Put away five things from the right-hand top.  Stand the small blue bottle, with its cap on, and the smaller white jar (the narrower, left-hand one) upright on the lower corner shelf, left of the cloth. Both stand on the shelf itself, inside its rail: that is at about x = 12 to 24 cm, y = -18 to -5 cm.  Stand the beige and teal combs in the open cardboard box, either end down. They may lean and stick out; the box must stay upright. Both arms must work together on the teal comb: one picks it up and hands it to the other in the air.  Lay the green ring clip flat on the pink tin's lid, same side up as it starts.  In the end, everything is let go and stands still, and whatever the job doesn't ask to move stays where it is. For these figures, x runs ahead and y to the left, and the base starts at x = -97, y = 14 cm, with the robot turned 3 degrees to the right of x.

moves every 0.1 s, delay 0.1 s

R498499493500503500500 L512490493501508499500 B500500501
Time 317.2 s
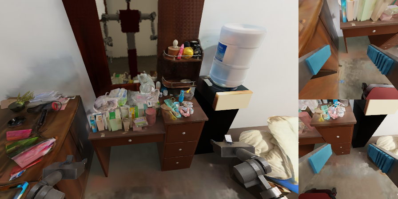C537 R594666373502564577600498500074e599631251 L401684357496567574600503503074e397634234 E500537

R496497488500506501500 L525482486501516498500
R494497483499507501500e499502491 L534477479502522497500
R492495480499509501500e498502490 L540472475502526496500
R491495475498510501500 L541471474502528497500
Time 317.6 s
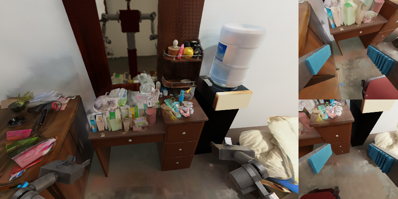C537 R593664366510565575599498488074e596632247 L415673349522563574596499472074e381628231 E500537

R491495471498512502500 L540471474502528497500
R490495470498512502500 L540470474502527496500
R490495469498512501500 L539470475503527497500
R490495470498513501500 L539469475503527497500
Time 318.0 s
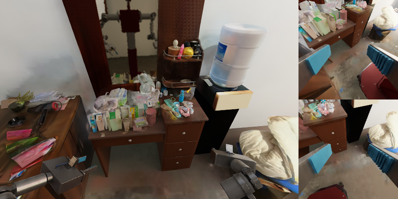C537 R589662352522568570596499470074e587633241 L434659338555558560575497434074e357611239 E500537

R489495470498513502500 L539469475502528497500e461440550
R490495470499512502500e490499492 L538469475502528497500e471435559
R490496470499512501500e496499495 L537468476503527497500
R492496475498510501500 L538468476502526496500
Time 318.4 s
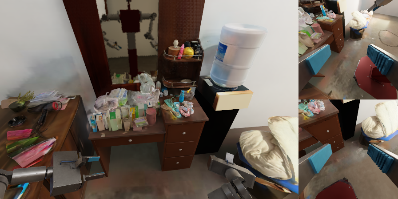C537 R585661338534570563588499452074e579633236 L452645326579552533540498408074e346592258 E500537

R493496479498509502500 L539466477503526496500
R493497483499507501500 L535469480502522496500
R494497486500506501500e506500505 L529476483501519497500e520519518
R497498493500503501500e511501507 L515488492501510498500e513513509
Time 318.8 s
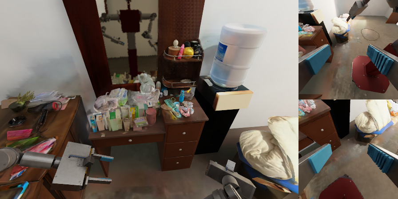C537 R582660329540572556582500443074e576632235 L466633317588547506507500400074e349588269 E500537

L505497499
hold
hold
R499500502
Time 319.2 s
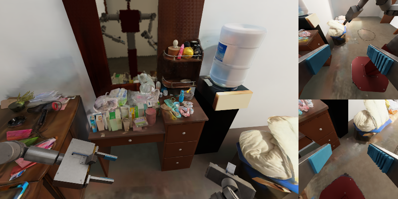C537 R583660329540572556582499442074e578633236 L467631317589546505505501400074e351591271 E500537

hold
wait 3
B505500502
B510501504
B515501505
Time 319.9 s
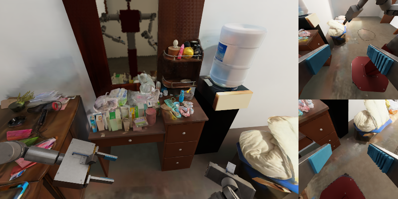C537 R582660330540572556582499443074e578633237 L467632317588546505505500400074e351591271 E500537

B518502505
B518502505
B518503505
B518503505
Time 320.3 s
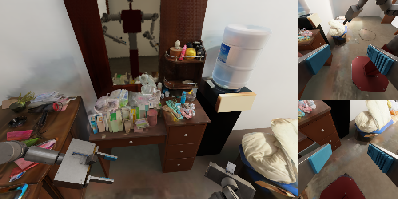C537 R584661326541572556581499442074e579634233 L469633314589546504504500400074e353593269 E500537

B518503505
B518503505
B518502505
B518502505
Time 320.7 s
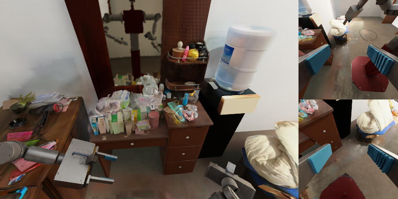C537 R582659328540572556582499442074e578633235 L467631316589546504505500400074e351591271 E500537

B518502505
B518503505
B518503505
B518503505
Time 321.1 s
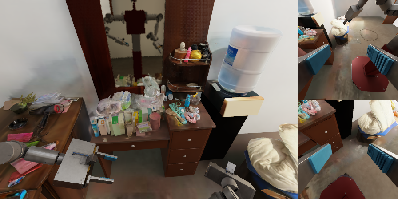C537 R582658328541572556581499442074e577631235 L466630317589546504504500400074e350589272 E500537

B519503506
B519502506
B519502505
B518502505
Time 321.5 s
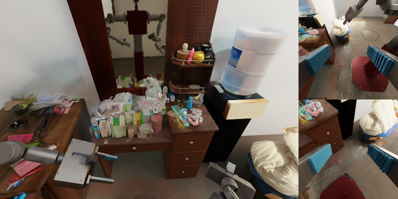C538 R584663325540572556582499442074e579636231 L469635313589546504505500400074e353594268 E500537

B518503505
B518503505
B518503506
B518503506
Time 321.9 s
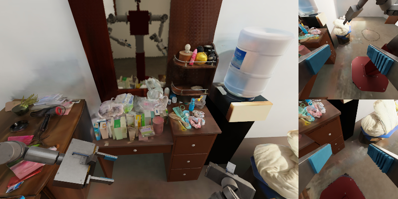C537 R584658328540572556582499442074e580631235 L468630316588546504505500400074e353589270 E500537

B518503505
B518503505
B518502505
B518502505
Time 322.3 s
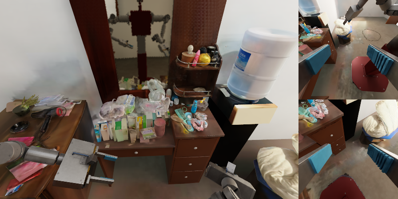C538 R583656327539572557583499444074e580629234 L468628313588546506507500400074e353587265 E500537

B518502506
B518503506
B518503505
B518503505
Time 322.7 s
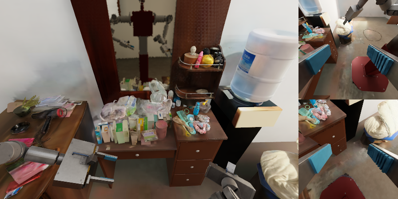C537 R582660327541572556581499442074e577633234 L467632316589546504504500400074e351591271 E500537

B519502505
B519502505
B519502505
B518503505
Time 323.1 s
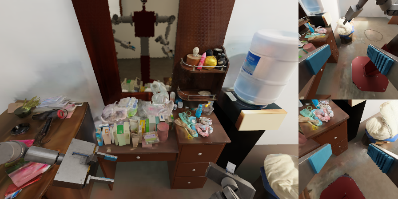C537 R583658327541572556581499442074e578631234 L467630316589546504504500400074e351590270 E500537

B518503505
B518503506
B518503506
B518502505
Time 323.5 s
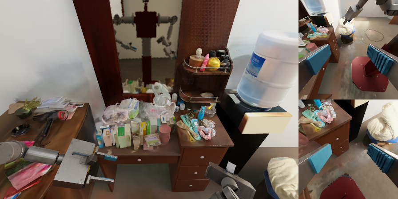C537 R582657326540572556582499442074e578630233 L466629314588546505505500400074e351588268 E500537

B518502505
B518502505
B518503505
B518503505
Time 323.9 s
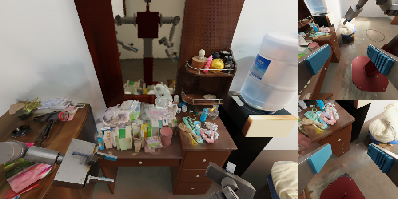C538 R583659329540572556582499443074e579632236 L467631317588546505505500400074e352591271 E500537

B518503505
B518502506
B518502506
B518502506
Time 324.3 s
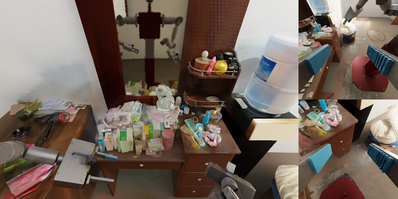C538 R581657327540572557582499443074e577631234 L466630315588546505505500400074e350589268 E500537

B519503505
B519503505
B519503505
B518503505
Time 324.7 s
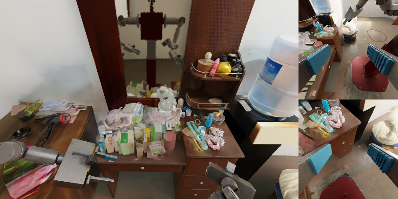C537 R580659325540572556582499442074e575633231 L464632312588546504505500400074e349591266 E500537

B518502505
B518502505
B518502505
B518502505
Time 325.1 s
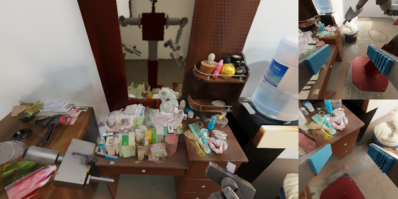C537 R583658328540572556582499442074e579631234 L468630316589546504505500400074e352589270 E500537

B518503506
B518503506
B518503505
B519503505
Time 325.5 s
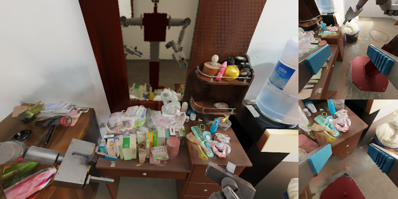C538 R585663326541572555580499441074e579636233 L469635316589546503503500400074e353594273 E500537

B519502505
B519502505
B518502505
B518502505
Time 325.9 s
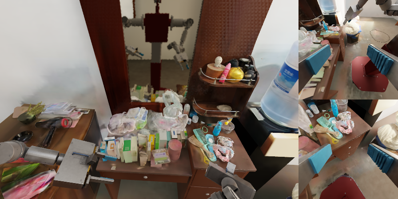C538 R582662328540572556582499443074e578635234 L467634315588546505505500400074e351593269 E500537

B518503505
B518503506
B518503506
B518502505
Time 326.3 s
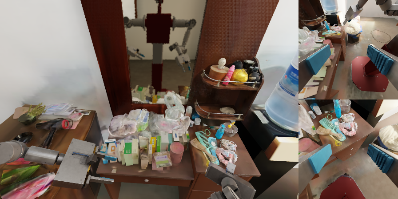C538 R581659331541572556581499442074e576632238 L466631320589546504504500400074e350591275 E500537

B518502505
B518502505
B519503505
B519503506
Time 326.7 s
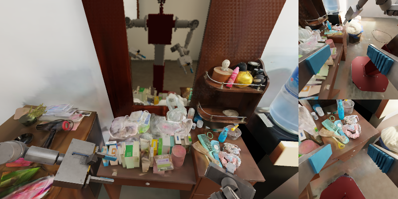C537 R584660328540572556581499442074e579633234 L468632316589546504504500400074e352591271 E500537

B519503506
B518502505
B518502505
B518502505
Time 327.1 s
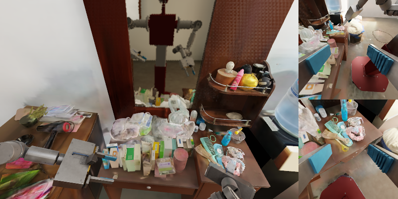C539 R585661326540572556581499442074e581634232 L470633314589546504504500400074e354592268 E500537

B518503505
B518503505
B518503505
B518502506
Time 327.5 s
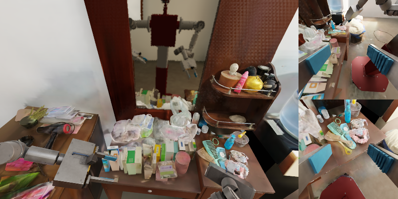C538 R583663326541572556581499442074e578637233 L468635315589546504504500400074e352595269 E500537

B518502506
B518502505
B518502505
B518503505
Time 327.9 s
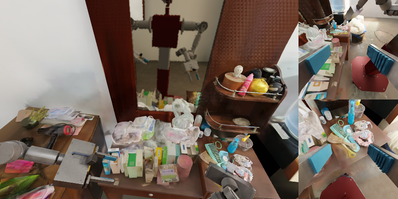C537 R582659329540572556582499442074e577632236 L466631317589546504505500400074e351590272 E500537

B519503505
B519503505
B519502505
B518502505
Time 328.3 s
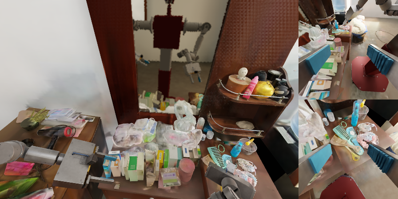C537 R583657326540572556582499442074e579630233 L468629314588546504505500400074e352589268 E500537

B518502506
B518502506
B518503505
B518503505
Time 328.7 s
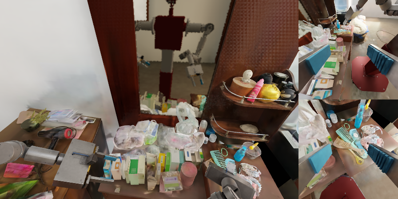C538 R583657329540572556582499442074e579631235 L468629317589546504505500400074e352589271 E500537

B518503505
B519502505
B519502505
B519502505
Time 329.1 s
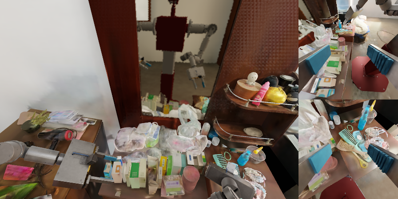C537 R581660329541572556581499442074e576633235 L466632317589546504504500400074e350591272 E500537

B518502505
B518503506
B518503506
B518503505
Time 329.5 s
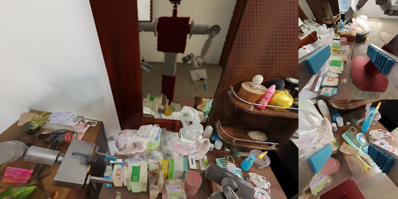C537 R583660329540572556582499442074e579633236 L468632317589546504505500400074e352591272 E500537

B519502505
B518502505
B518502505
B518502506
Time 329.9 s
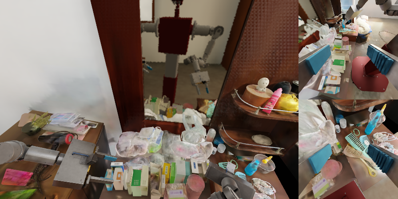C537 R582658329540572557582499443074e579631235 L467630315588546505506500400074e352590268 E500537

B513502504
B509501502
hold
hold
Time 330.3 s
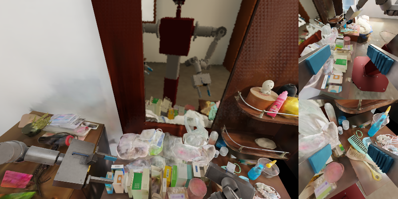C538 R583657327541572556581499442074e578631233 L467629315589546504504500400074e351589270 E500537

hold
hold
hold
E335583
E335583
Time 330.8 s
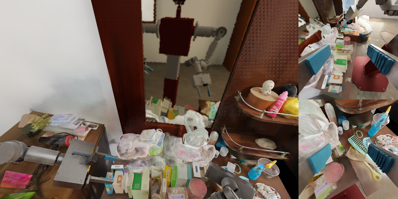C538 R583657327541572556581499442074e578631233 L467629315589546504504500400074e351589270 E492542

E382536
E452506
E491501
hold
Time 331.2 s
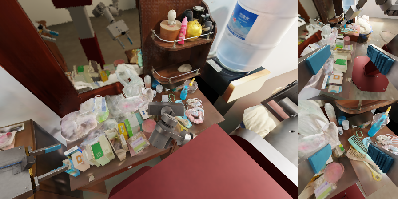C554 R516657354504572569600499495074e563630273 L425629282572546551558500418074e352588181 E467554

hold
R498506510502497500490
R496512521504494500490
R496517527505492500483
R495519531506491500486e527501522
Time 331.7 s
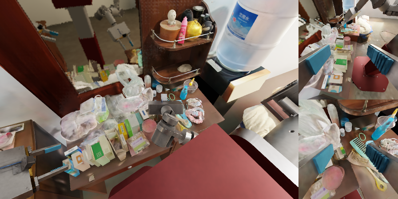C554 R513661362498569573600500504056e568630277 L425629282572546551558500418074e352588181 E467554

R495521534506490500483e526500525
R494522537506490500486
R494525538504493500489
R494528539503495500493
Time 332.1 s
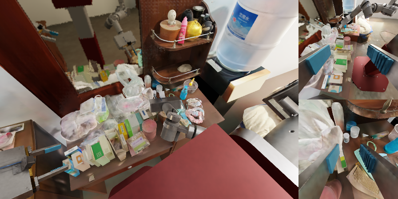C554 R511672377487563577599499517036e575630286 L425629282572546551558500418074e352588181 E467554

R495521531
R497515521
R498507511
R499501503
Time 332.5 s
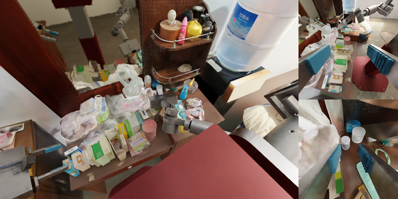C554 R510679387486562577598499519035e575629292 L425629282572546551558500418074e352588181 E467554

hold
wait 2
R500506500
R499513501
R498515503
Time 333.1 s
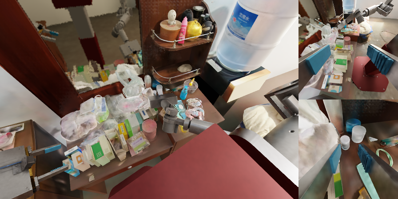C554 R510682387486562577598499518035e574629293 L425629282572546551558500418074e352588181 E467554

R497514503
R494509505
R492505508
R493502512
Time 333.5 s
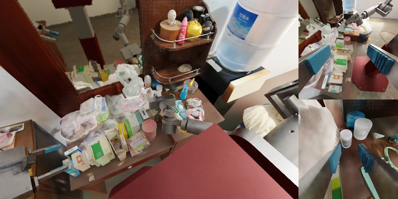C554 R507686389486562577598499519035e571629295 L425629282572546551558500418074e352588181 E467554

R494501514
R496500514
R497499514
R498499508500500500495
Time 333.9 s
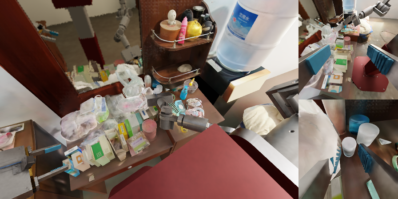C554 R505686395486562577598499519035e568628298 L425629282572546551558500418074e352588181 E467554

R499500502499500500495
R500500500500500500494
R500500500500500500494
R500500500500500500494
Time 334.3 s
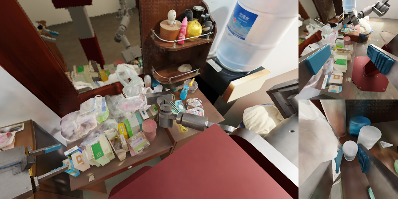C554 R505686396486562577598499519027e567627299 L425629282572546551558500418074e352588181 E467554

R500500500500500500495
R500501500500500500495
R500500500500500500507
hold
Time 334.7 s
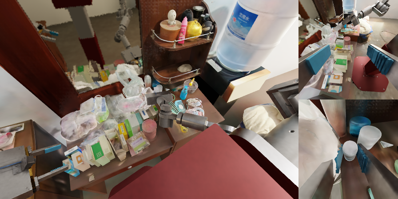C554 R505686396486562577598499519027e567627299 L425629282572546551558500418074e352588181 E467554

hold
hold
R503488498
R506477495
R509465486
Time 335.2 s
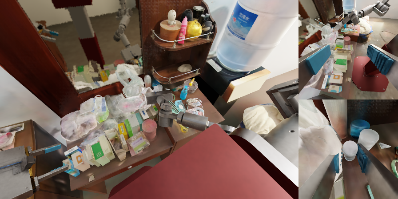C554 R505680395485561578598500519027e569628298 L425629282572546551558500418074e352588181 E467554

R510455478
R508449482
R506445489
R503442497
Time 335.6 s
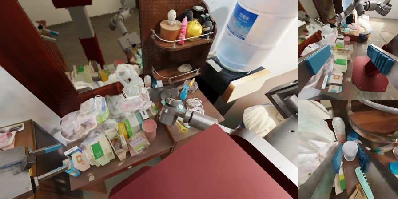C554 R509659387486562577598499519027e571628297 L425629282572546551558500418074e352588181 E467554

R501441503
R506459526500508500500
R511477548500514501500
R513490555501515501500
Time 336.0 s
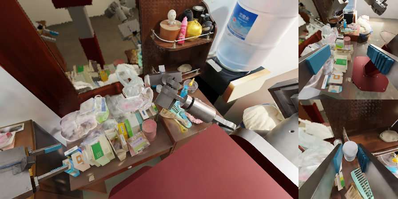C554 R512641398494562578600499508027e564624307 L425629282572546551558500418074e352588181 E467554

R514499556501516500500
R509516540500511500500
R504528524500507500500
R502530511500503500500
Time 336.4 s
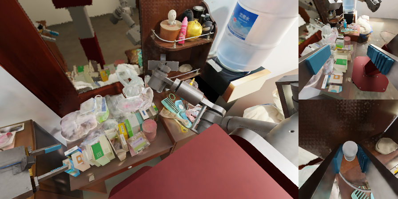C554 R517648416509562578599499490027e558619315 L425629282572546551558500418074e352588181 E467554

R501528502
R500520500
R500512500
R500505500500500500515
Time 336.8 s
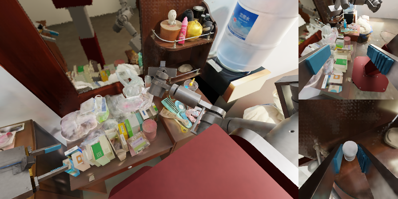C554 R517657417509562578599499490027e558619314 L425629282572546551558500418074e352588181 E467554

R500502500500500500515
R500500500500500500505
hold
hold
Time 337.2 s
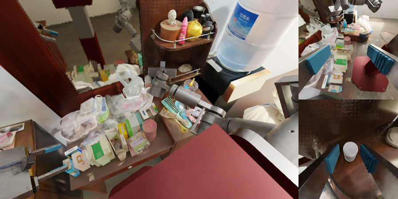C554 R517657417509561578599500490041e558619314 L425629282572546551558500418074e352588181 E467554

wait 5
R499490494
R499480489
R502474481
R504470474
R515481463
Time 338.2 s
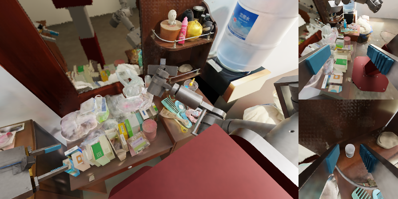C554 R517645409508561579599500490041e560622310 L425629282572546551558500418074e352588181 E467554

R525493455
R531504454
R534510455
R536518458501500499508
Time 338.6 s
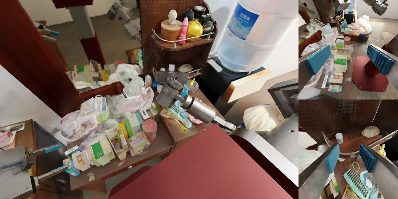C554 R529645390508561579599501490041e571627298 L425629282572546551558500418074e352588181 E467554

R537523462502500499508
R538528464502501499507
R536529467502500499505
R526535485
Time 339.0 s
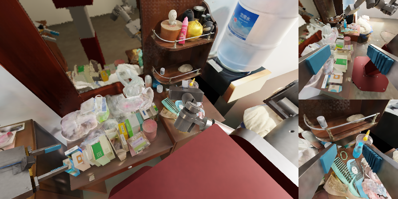C554 R545656374509558581599500489053e587629282 L425629282572546551558500418074e352588181 E467554

R518542501500500499500
R509532509
R504522510
R501510505
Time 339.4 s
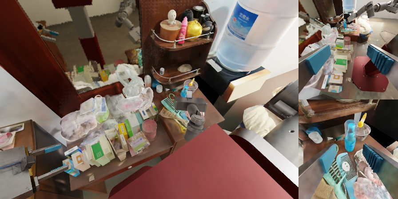C554 R550670376509558581599499490053e595627277 L425629282572546551558500418074e352588181 E467554

R500502501
hold
hold
R502505508
R504510516
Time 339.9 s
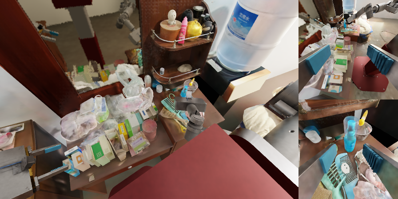C554 R550671377509558581599499490053e595627279 L425629282572546551558500418074e352588181 E467554

R505512520501500500500
R504513521
R503511519
R502510516
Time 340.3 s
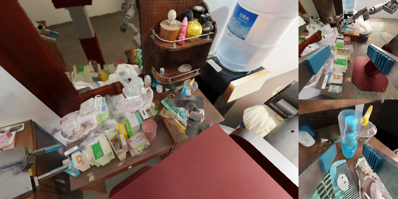C554 R552677386509558581599499490053e595627284 L425629282572546551558500418074e352588181 E467554

R502510514
R501509513
R501505508500500500495
R500500502500500500495
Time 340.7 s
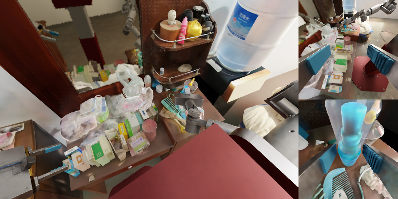C554 R552681391509558581599499490051e594627287 L425629282572546551558500418074e352588181 E467554

R500500500500500500494
R500500500500500500494
R500500500500500500494
R500500500500500500494
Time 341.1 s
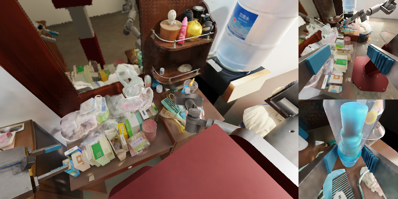C554 R552680391509557581599499490043e594627287 L425629282572546551558500418074e352588181 E467554

R500500500500500500494
R500500500500500500494
R500500500501500500495
R500500500500500500495
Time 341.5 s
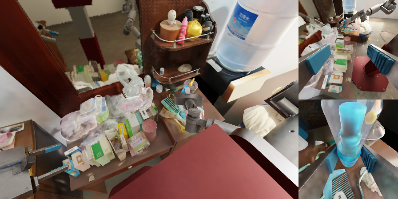C554 R552680391509557582599499489041e594627287 L425629282572546551558500418074e352588181 E467554

R500500500500500500507
hold
hold
hold
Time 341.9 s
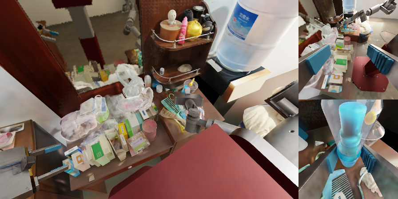C554 R552680391509557582599499490041e594627287 L425629282572546551558500418074e352588181 E467554

hold
R500486500
R500473500
R500459500
R501449499
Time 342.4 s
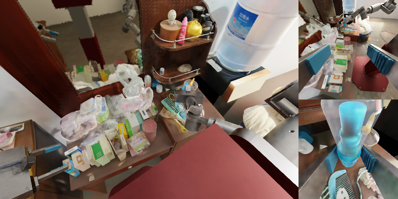C554 R552670391509557581599499490041e594627288 L425629282572546551558500418074e352588181 E467554

R501444500
R500444500
R494446507500499500500
R488449515500498500500
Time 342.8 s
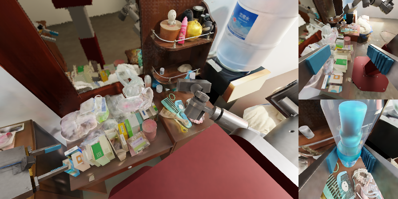C554 R551646392508558581600499491041e592626295 L425629282572546551558500418074e352588181 E467554

R477466530500495501500
R467483542500492501500
R466496544500492500500
R466500545500492501500
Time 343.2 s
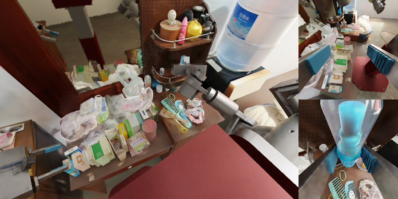C554 R540637408501558582600499500041e584623308 L425629282572546551558500418074e352588181 E467554

R476514532500494501500
R485526520500497500500
R493529509e494504494
R498525502
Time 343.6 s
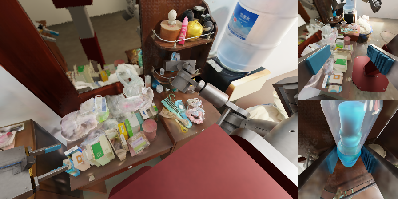C554 R532645418495558581600499506041e580621313 L425629282572546551558500418074e352588181 E467554

R500519500
R500512500
R500505500500500500514
R500501500500500500513
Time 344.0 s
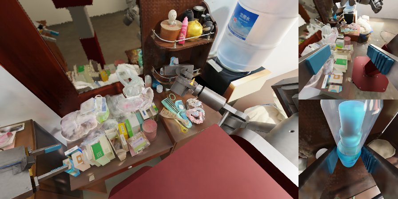C554 R532651418495558581600499506050e579622311 L425629282572546551558500418074e352588181 E467554

hold
hold
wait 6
R500490492
R501480485
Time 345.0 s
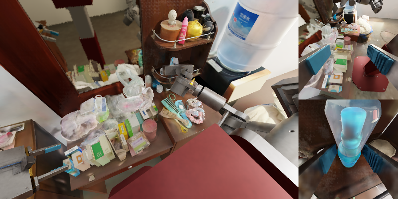C554 R532648417495557582600500506054e580623311 L425629282572546551558500418074e352588181 E467554

R502475477500499500500
R503472470
R507489458498495499500
R509506448497491498500
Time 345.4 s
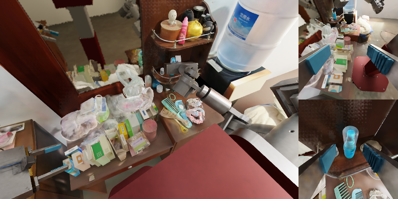C554 R532639403492558581599500510054e585623305 L425629282572546551558500418074e352588181 E467554

R511520445495485496500
R511526447493480496500
R513532449491477495495
R512533452491474494495
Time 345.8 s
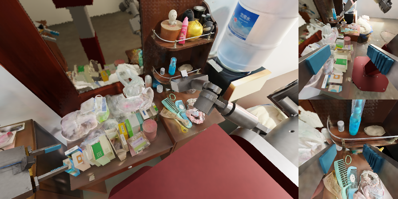C554 R537649380474567570592496539051e605620293 L425629282572546551558500418074e352588181 E467554

R513534452491473494494
R512532452491473495494
R512533453491474495494
R513535453491474494494
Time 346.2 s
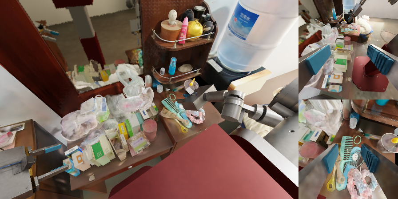C554 R541663359455577545568497573043e627605289 L425629282572546551558500418074e352588181 E467554

R511538464494481495494e522461519
R507542473496489497494e509479516
R504534484498494499494
R501525493
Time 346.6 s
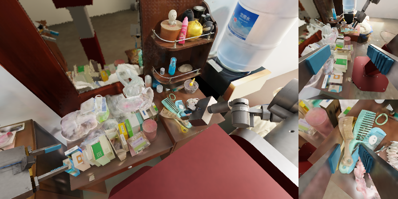C554 R545680346451583529552501585034e635594293 L425629282572546551558500418074e352588181 E467554

R500513497
R500503498e500499503
Re501497504
hold
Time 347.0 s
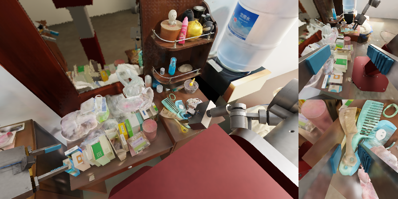C554 R545684345451582528552501586033e634595293 L425629282572546551558500418074e352588181 E467554

hold
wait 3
R501501501
R502502501501500499500
R502502501
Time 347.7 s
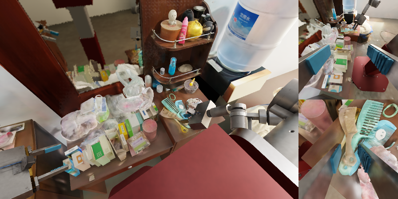C554 R545684346451582529552500586033e634595294 L425629282572546551558500418074e352588181 E467554

R502503500e502492510
R502503500e502489513
R502501501
R501501501
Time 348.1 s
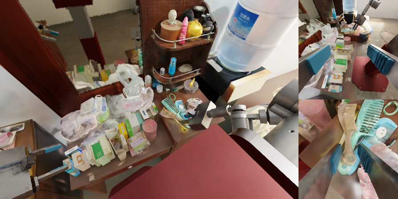C554 R546685346452583529552500586033e634593296 L425629282572546551558500418074e352588181 E467554

R501503500
R501504500
R500502500e500496507
R500502500e500496507
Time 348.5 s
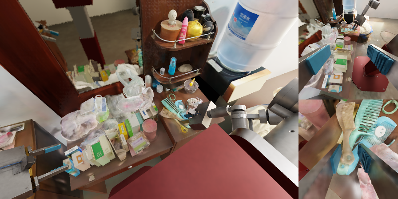C554 R546686345452583529552500585033e634593296 L425629282572546551558500418074e352588181 E467554

R501503501
R500503500
R499503500
R500503500
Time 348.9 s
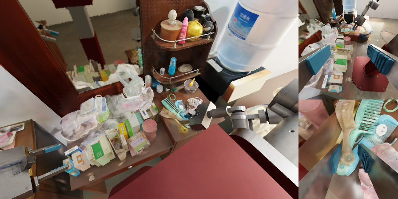C554 R547687346452583529552500585033e634592298 L425629282572546551558500418074e352588181 E467554

R500502500
R500503500
R500500500
R500500500
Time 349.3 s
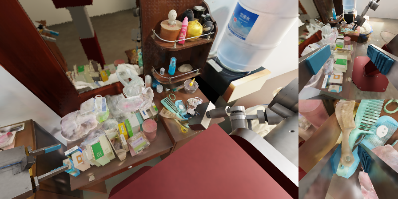C554 R546687347451582530552499586033e634593298 L425629282572546551558500418074e352588181 E467554

hold
hold
R500500500500500500495
R500500500500500500495
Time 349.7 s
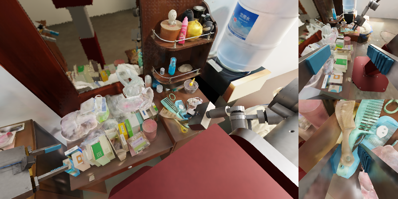C554 R546687347451582530552499586030e634593298 L425629282572546551558500418074e352588181 E467554

R500501500500500500494
R500500500500500500494
R500500500500500500494
R500500500500500500495
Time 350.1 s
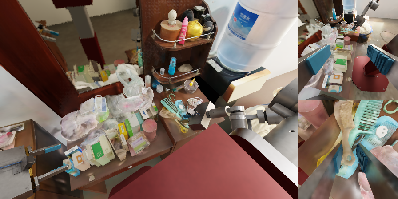C554 R546687347451582530552499586027e634593298 L425629282572546551558500418074e352588181 E467554

R500500500500500500495
R500500500500500500507
hold
hold
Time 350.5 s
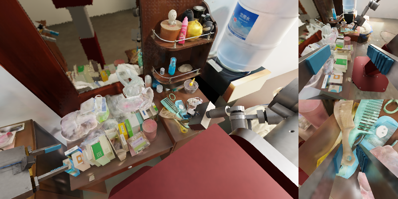C554 R546687347451582530552499586027e634593298 L425629282572546551558500418074e352588181 E467554

hold
R500488500
R500476500
R493465496495504500500
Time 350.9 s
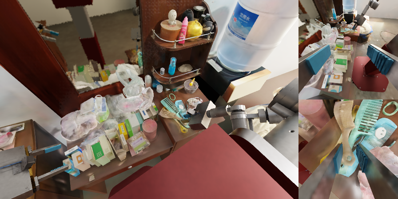C554 R546683346451582530551500586027e634591300 L425629282572546551558500418074e352588181 E467554

R486457492489509500500
R479465489484514501500
R473474486479517501500
R470479484478518501500
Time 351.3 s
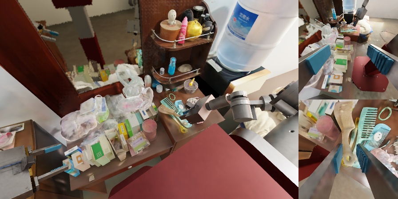C554 R538669341456588518568519571027e631590307 L425629282572546551558500418074e352588181 E467554

R468481484478518501500
R468482483478517501500
R467481483478517502500
R467481483478518502500
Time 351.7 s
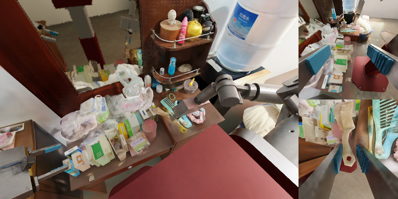C554 R525661333457591499583540538027e618600316 L425629282572546551558500418074e352588181 E467554

R468481483478518501500e463521513
R468481483478517501500e465519510
R468482483478517501500
R468482483478518502500
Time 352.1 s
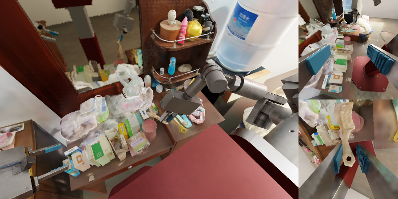C554 R511653326454587482588547498027e604608321 L425629282572546551558500418074e352588181 E467554

R467482483478518502500
R466484483477518501500
R465485484478518501500
R463488484478517501500
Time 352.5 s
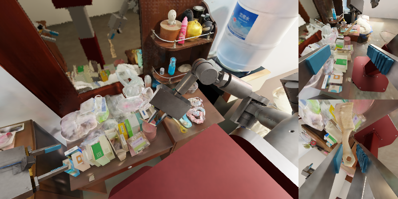C554 R497646319445577468581540457027e593612322 L425629282572546551558500418074e352588181 E467554

R461490484478517502500
R457494485478518502500
R453497486478518501500
R451501487478517501500e469518480
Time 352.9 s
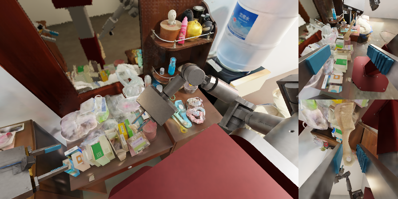C554 R477643313433564461564521426027e582618318 L425629282572546551558500418074e352588181 E467554

R450503488479517501500e469517476
R460503490484514501500
R471503493488509501500
R485501496494504501500
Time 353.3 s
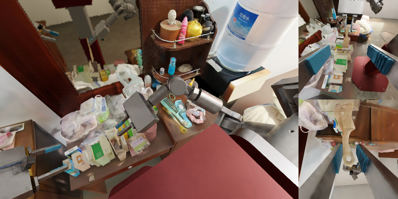C554 R460645309425553461546501411027e573623311 L425629282572546551558500418074e352588181 E467554

R496499499
hold
hold
R501513500
R501526500499501500500
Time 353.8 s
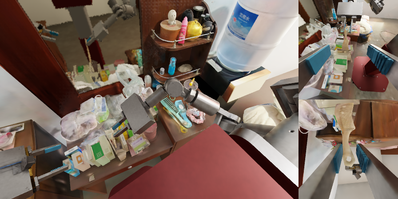C554 R459646309424552461546501411027e571624309 L425629282572546551558500418074e352588181 E467554

R501537500
R502545500
R502548500
R501548500
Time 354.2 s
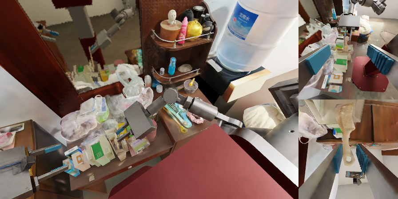C554 R460665310424552462545500411027e572625305 L425629282572546551558500418074e352588181 E467554

R501543500
R501537500
R501526500
R499514500
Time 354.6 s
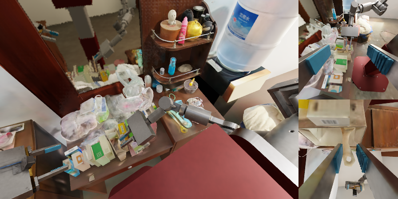C554 R461682309424552461545499411027e569626302 L425629282572546551558500418074e352588181 E467554

R499506500500500500515
R500501501500500500515
hold
hold
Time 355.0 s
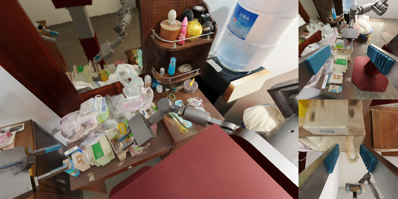C554 R461683309424552461545499411042e569626302 L425629282572546551558500418074e352588181 E467554

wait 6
R503487501
R506474503
R516466513500505496500
R525461523499511491500
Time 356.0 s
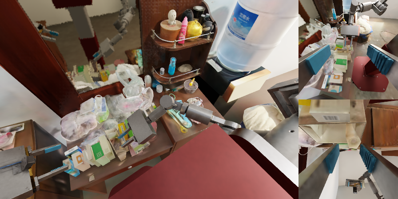C554 R463672312424553463542498409042e574626304 L425629282572546551558500418074e352588181 E467554

R532479533499517485507
R536496540498522481507
R537501541498523481507
R537502540498523481505
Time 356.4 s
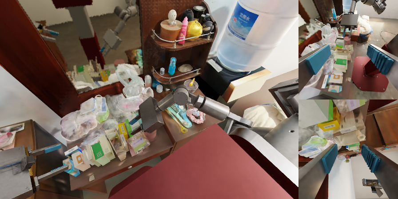C554 R478667328432571484510487401052e582624306 L425629282572546551558500418074e352588181 E467554

R536501541498524480506e494498507
R536501541498523480505e486497510
R535501540497523481507
R535501540497524481506
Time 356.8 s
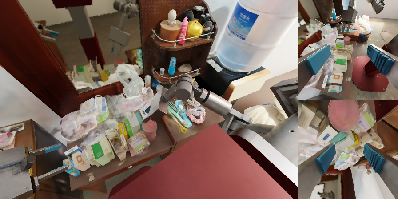C554 R495669345454589501469485406062e579622311 L425629282572546551558500418074e352588181 E467554

R535500541497524480506
R536500540497524480505
R536506543498523481506
R536512545498522481505
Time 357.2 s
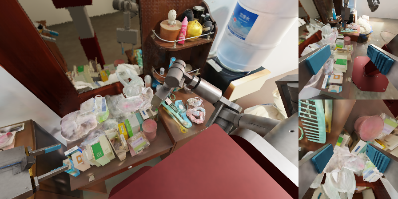C554 R512671363485599508434496425071e571617320 L425629282572546551558500418074e352588181 E467554

R528524541498516487500e478488513
R521537535499510493500e483493506
R513533524499505496500
R507525516500502498500
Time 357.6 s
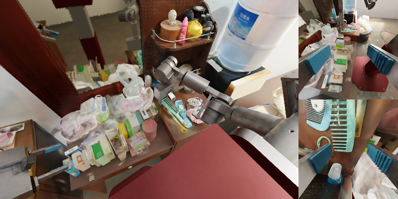C554 R522683378502600507422506438072e564613325 L425629282572546551558500418074e352588181 E467554

R502512508
R500503501
hold
hold
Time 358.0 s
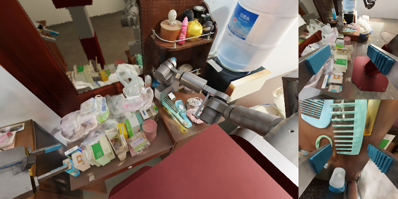C554 R523686380502600507421506439072e563612326 L425629282572546551558500418074e352588181 E467554

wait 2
R501501501
R502502500
R502503500
R502503500499501500500
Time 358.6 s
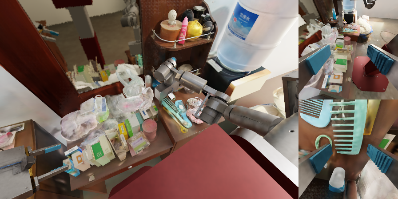C554 R522687380501600508421506438072e563612326 L425629282572546551558500418074e352588181 E467554

R503503500
hold
R501502500
R501503500
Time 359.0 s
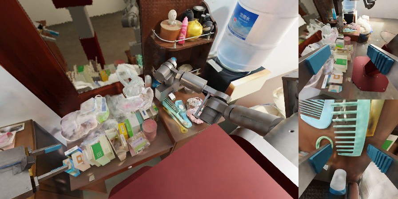C554 R523688380502600507421506439072e563612326 L425629282572546551558500418074e352588181 E467554

R501503500
R500502499
R500502500
R500503500
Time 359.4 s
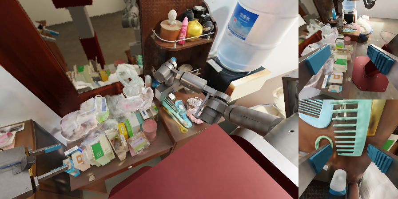C554 R524688381502600507421506439072e563612326 L425629282572546551558500418074e352588181 E467554

R500503500
R500503500
R500503500
R500503500
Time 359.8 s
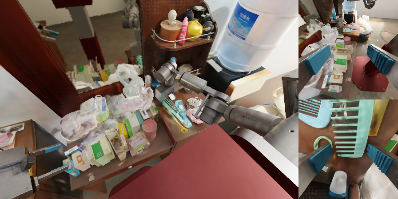C554 R524690381502600507421506439072e563612326 L425629282572546551558500418074e352588181 E467554

R500503500
R500503500
R500500500
R500500500
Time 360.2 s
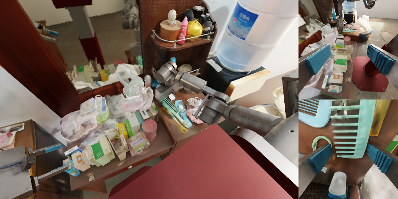C554 R524690381501600507421506439072e562612326 L425629282572546551558500418074e352588181 E467554

hold
R500499500
R500499500
R501499499
R501499500500500500495
R500500500500500500495
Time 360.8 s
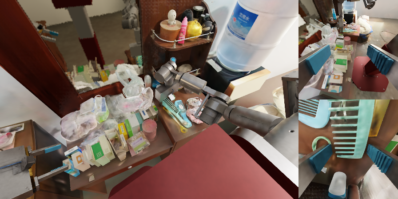C554 R523690381501600507421506439069e563612326 L425629282572546551558500418074e352588181 E467554

R500501500500500500494
R500501500500500500494
R500500500500500500494
R500500500500500500494
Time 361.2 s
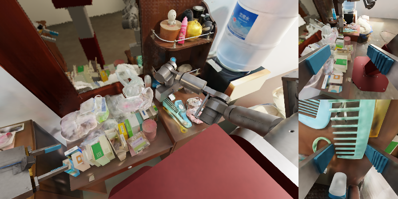C554 R524690380502600507421506439061e563612326 L425629282572546551558500418074e352588181 E467554

R500500500500500500494
R500500500500500500494
R500500500500500500495
R499500500500500500495
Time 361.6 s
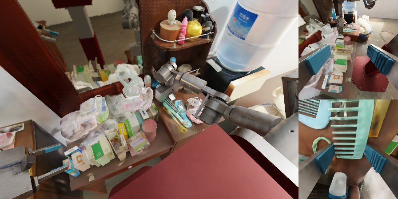C554 R524690380502600507421506439059e563612326 L425629282572546551558500418074e352588181 E467554

R500500500500500500507
hold
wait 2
R500487497 L505500504
R500474495 L509500509500501499500
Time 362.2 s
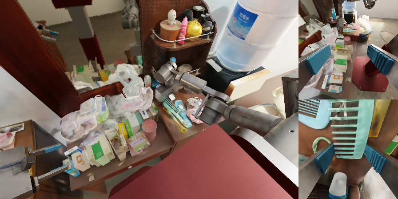C554 R523688380502600507421506439059e563612326 L426629282572546551558500418074e352589182 E467554

R498461491500498502500 L513500513501502498500
R495450487501497503500 L515500515501502498500
R485453478502491510500 L518501518501503498500
R474459471504484518500 L520500520502503498500e517523523
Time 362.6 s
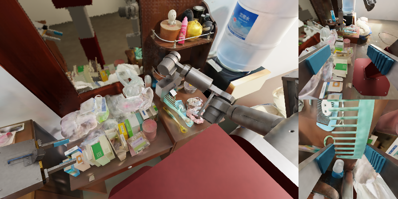C554 R519668374492599509426500433059e568614324 L432629289575544549555499417074e356594190 E467554

R472468469504482521500 L521500521502503497500e520524523
R469473469504480522500e516517478 L523500522501503497500
R470477468504481521500e512516476 L523499522501503497500
R469476468504481522500 L521500522502502497500
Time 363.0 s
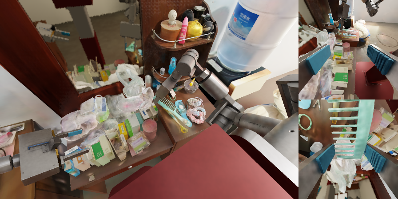C554 R506656360459591508451485414059e576619317 L441630298579540547551499414074e363602200 E467554

R468475468504480522500 L521501522502502497500e523515523
R469475468504481522500 L522500522502503498500e525515525
R469475468504481522500 L522500521501503498500
R469475468504481522500 L522500521501503497500
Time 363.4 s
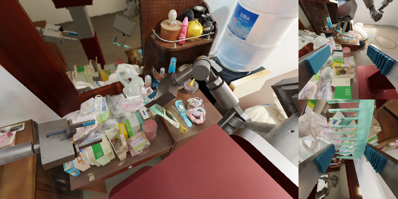C554 R492645346430571496486481403059e580624309 L450630307582536544548499412074e372606211 E467554

R469474468504481523500 L521500521502503497500
R469474468503481522500 L521500521502503497500
R469474468503481522500e482505492 L518499518501502497500
R468473468504481522500e477504495 L516499515500502498500
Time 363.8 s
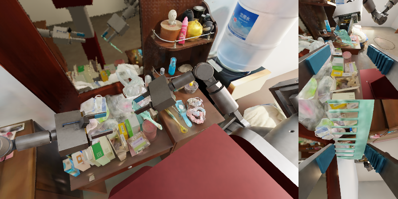C554 R478634332414545475522489403059e577626305 L459631316585531542544499410074e381607221 E467554

R472476471503483520500 L513499512501502499500
R476479475503485517500 L511499511e516501512
R487488487501492509500 L506500506
R497496497 L502499502
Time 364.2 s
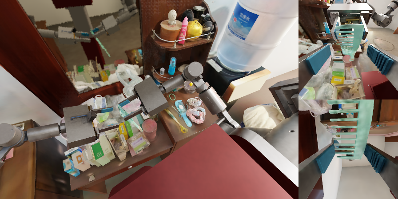C554 R468626322413525459543500410059e570626304 L463630320586530541543500410074e386607226 E467554

hold
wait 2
L509505502
L518509504501500501500
L520508505
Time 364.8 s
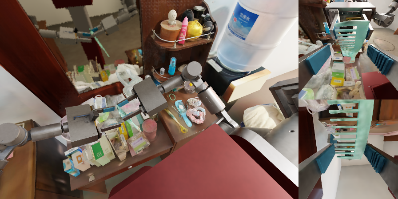C554 R468626322413525459543500410059e569626304 L467632322586530541543501410074e389607227 E467554

L518507506500500501500
L516506506
L515505507
L508503504500500500460
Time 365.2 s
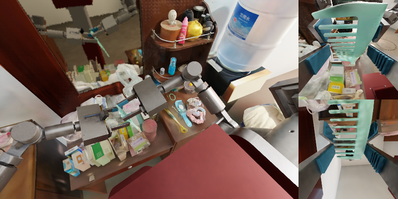C554 R468626322413525459543500410059e569626304 L474635324586531541543501410074e393608230 E467554

L502500501500500500460
L500500500500500500460
L500500500500500500460
L500500500500500500460
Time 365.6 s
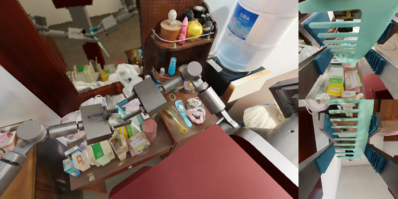C554 R468626322413525458543500410059e569626304 L474635325586531541543501410059e395608231 E467554

hold
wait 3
R500500500500500500514
R500500500500500500514
R500500500500500500505
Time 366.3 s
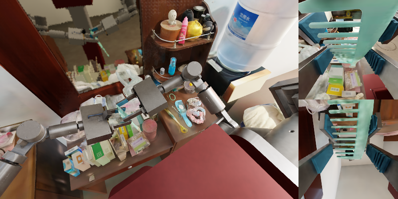C554 R468626322413525458543500410073e570626304 L474635324586531541543501410059e394607231 E467554

hold
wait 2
R510497505 L486498498498499504490
R520494510 L472495496496498507490
R531500519499507497500 L454493494495497511490
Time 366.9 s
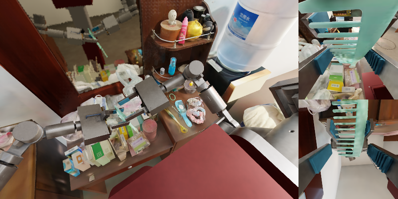C554 R472625324413525458543500410073e573626304 L468634324583536541545500410059e389605229 E467554

R539507528498513495500 L443492491493496514490
R537518531496519492496 L452511493495497512490e481492491
R532525533495525489500 L466530495496498509490e499507492
R530528533495526489495 L483543496497499504490
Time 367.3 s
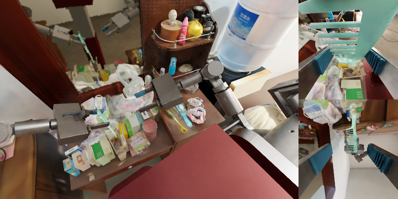C554 R487630337408534483515492402070e584627298 L449639320574554541548500412059e381602227 E467554

R530528533495526489500 L496548498
R530529532495526489500 L500550499
R530528531496526489500 L500550499
R530528531496525489495 L501544499
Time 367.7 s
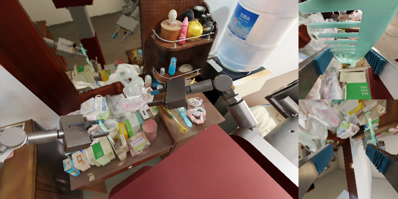C554 R501642352415549517473485405067e590629287 L447661320573555541548501412059e387606226 E467554

R530528531496525489495 L500539499
R530527532495526490494 L500527499
R530527532495526490495 L501515501
R530527532496526489495 L500508500500499499516
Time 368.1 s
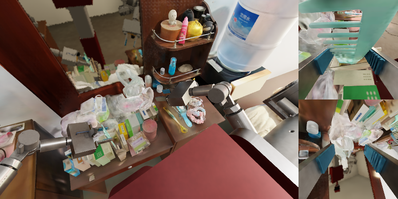C554 R515654366436564543436486424059e584630280 L447674319573555540548500412059e392608229 E467554

R530527531496526489500e464504495 L501501500500499499516
R529526530495525489495e463502501 L501500500500500500509
R529526530495525489500 L500500500
R526522527496522491500
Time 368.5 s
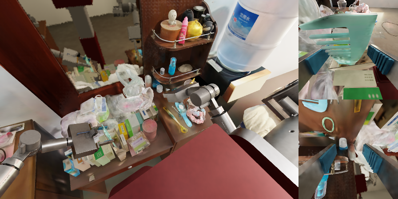C554 R528667380468576557410495456053e572632279 L447674320573554541549500413076e393608229 E467554

R522519524497519492500
R511509513499510496500
R502500503
hold
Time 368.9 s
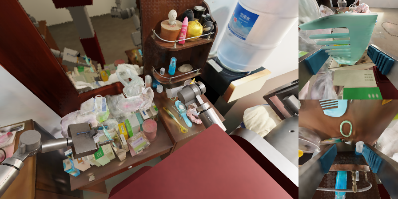C554 R534671386483579559404500472052e565631283 L447674320573554541549500413075e392608228 E467554

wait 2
R500508503 L493493497
R501516506500501499500 L487485493
R502523508 L479478487
R502527510 L472473483
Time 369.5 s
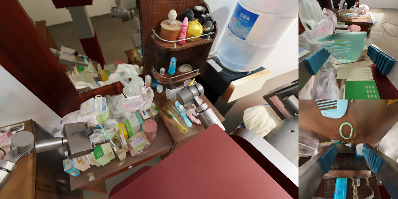C554 R534678387484579559404501472052e565631283 L442667317573554541549500413075e387608224 E467554

R502523508500501500500 L468475482
R501517506 L466479482
R500508503e508500505 L474485485
Re509500504 L481489490
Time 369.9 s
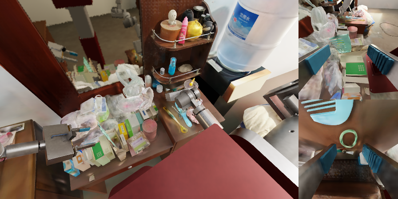C554 R535685390485579559404501474052e566631284 L429658310573554541549501413075e377607216 E467554

L490495495
L498499499
hold
hold
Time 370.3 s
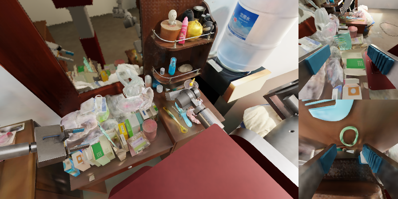C554 R534685391485579560404501474052e568631285 L426656309573555541549500413075e374606214 E467554

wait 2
R501502500
R501503500
R500504500
R500504499500501501500
R500503499
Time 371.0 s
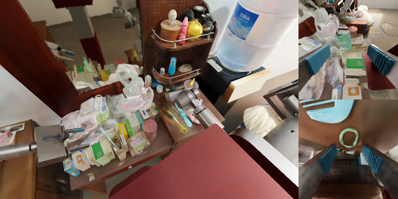C554 R535686391484579560403501474052e568631285 L426656309573554541549500413075e374606214 E467554

hold
R500502500
R500503501e506500503
R501503500e506500503
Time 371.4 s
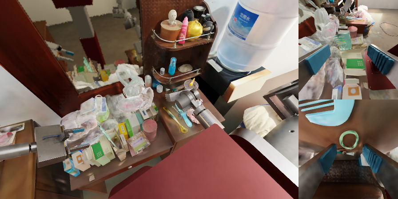C554 R535687391485579560403500475052e568631285 L426656309573554541549500413075e374606214 E467554

hold
R500502500
R499503500
R500503500
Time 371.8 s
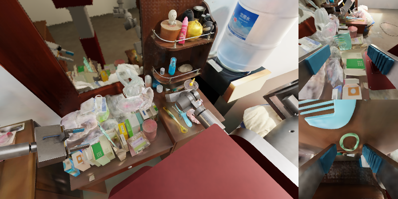C554 R535688391484579560403500474052e569631285 L426656309573554541549500413075e374606214 E467554

R500503500
R500503500
R500502501
R500502501
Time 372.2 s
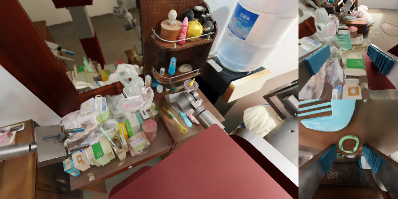C554 R534689391484579560403500474052e569631285 L427656309573554541549500413075e374606214 E467554

R500500500
R500500500
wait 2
R500500500500500500495
R500500500500500500495
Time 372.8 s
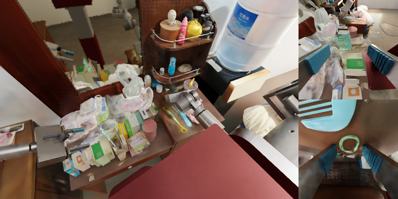C554 R534689391484579560403500474049e569631285 L426656309573554541549500413075e374606214 E467554

R500500500500500500494
R500500500500500500494
R500500500500500500494
R500500500500500500494
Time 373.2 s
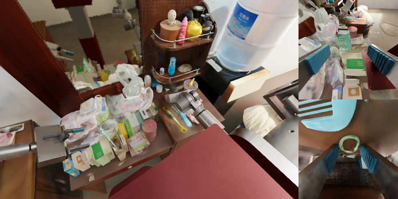C554 R534689391484579560403500474041e569631285 L426656309573554541549500413075e374606214 E467554

R500500500500500500494
R500500500500500500494
R500500500500500500494
R500500500500500500495
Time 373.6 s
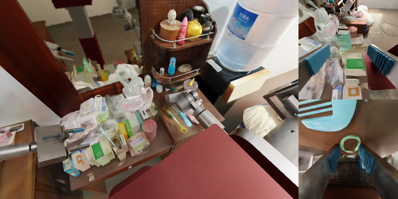C554 R534689391484579560403500474037e569631285 L426656309573554541549500413075e374606214 E467554

R500500500500500500495
R500500500500500500507
hold
hold
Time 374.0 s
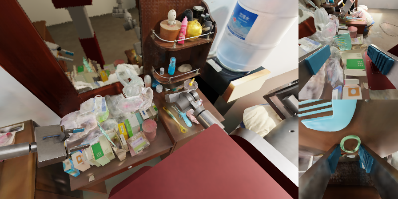C554 R534689391484579560403500474037e569631285 L426656309573554541549500413075e374606214 E467554

hold
R500489496
R499477493
R489475479
R480477466
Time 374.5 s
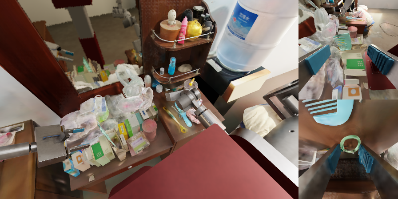C554 R533681387485578560403501474037e568631280 L426656309573554541549500413075e374606214 E467554

R472489456
R467498452500499500500
R466500450e498496466
R466500450500498500500e501495470
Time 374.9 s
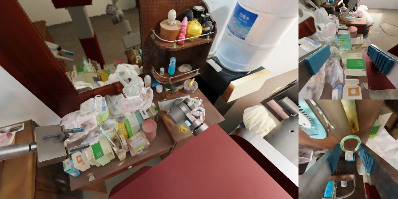C554 R519678367484578560403500474037e563630266 L426656309573554541549500413075e374606214 E467554

R467500450
R466499450
R466503454
R466507458499499500500e499495487
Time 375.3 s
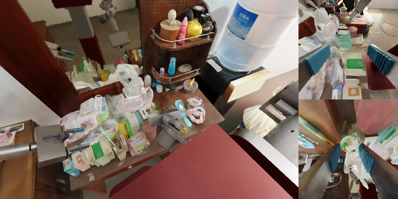C554 R505679346483578560404500473037e561627255 L426656309573554541549500413075e374606214 E467554

R475516477e506503507
R485526496
R492520501
R498512501
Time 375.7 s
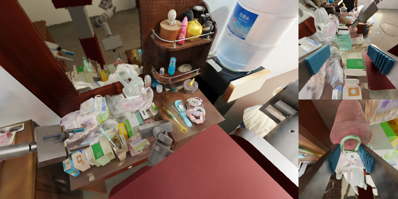C554 R497688339483579558404500472037e561627255 L426656309573554541549500413075e374606214 E467554

R500506500501499500514e510505512
R500501500501499500513e509504511
hold
hold
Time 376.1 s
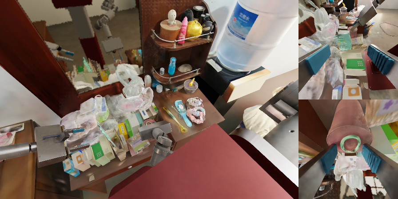C554 R497689340482579559404501471050e563628258 L426656309573554541549500413075e374606214 E467554

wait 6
R500491500
R500481500
R503471492
R505464485e507500500
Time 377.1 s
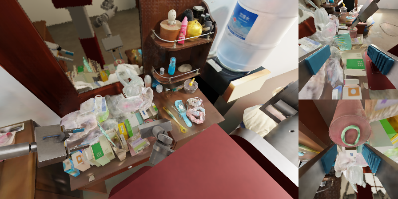C554 R497680339482578560404500471050e563627257 L426656309573554541549500413075e374606214 E467554

R505464481e509501503
R507465480
R506473484
R504481488e502501505
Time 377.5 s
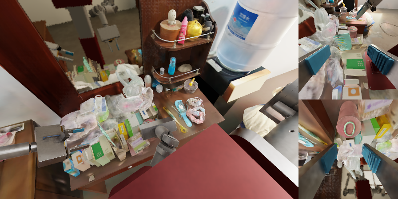C554 R499666331482578560404500471050e565627255 L426656309573554541549500413075e374606214 E467554

R502490494e503503510
R501498499
hold
hold
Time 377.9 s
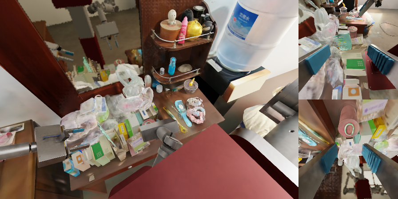C554 R500664329482579559404500471050e566627256 L426656309573554541549500413075e374606214 E467554

hold
hold
hold
hold
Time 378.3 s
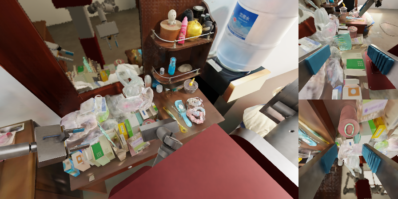C554 R500664329482579559404500471050e566627256 L426656309573554541549500413075e374606214 E467554

hold
hold
hold
hold
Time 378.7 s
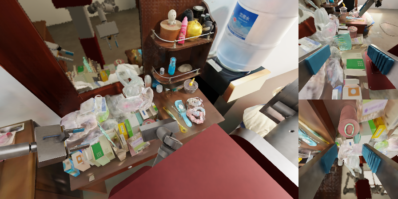C554 R500664329482579559404500471050e566627256 L426656309573554541549500413075e374606214 E467554

hold
hold
hold
hold
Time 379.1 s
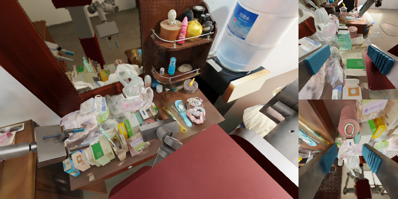C554 R500664329482579559404500471050e566627256 L426656309573554541549500413075e374606214 E467554

done
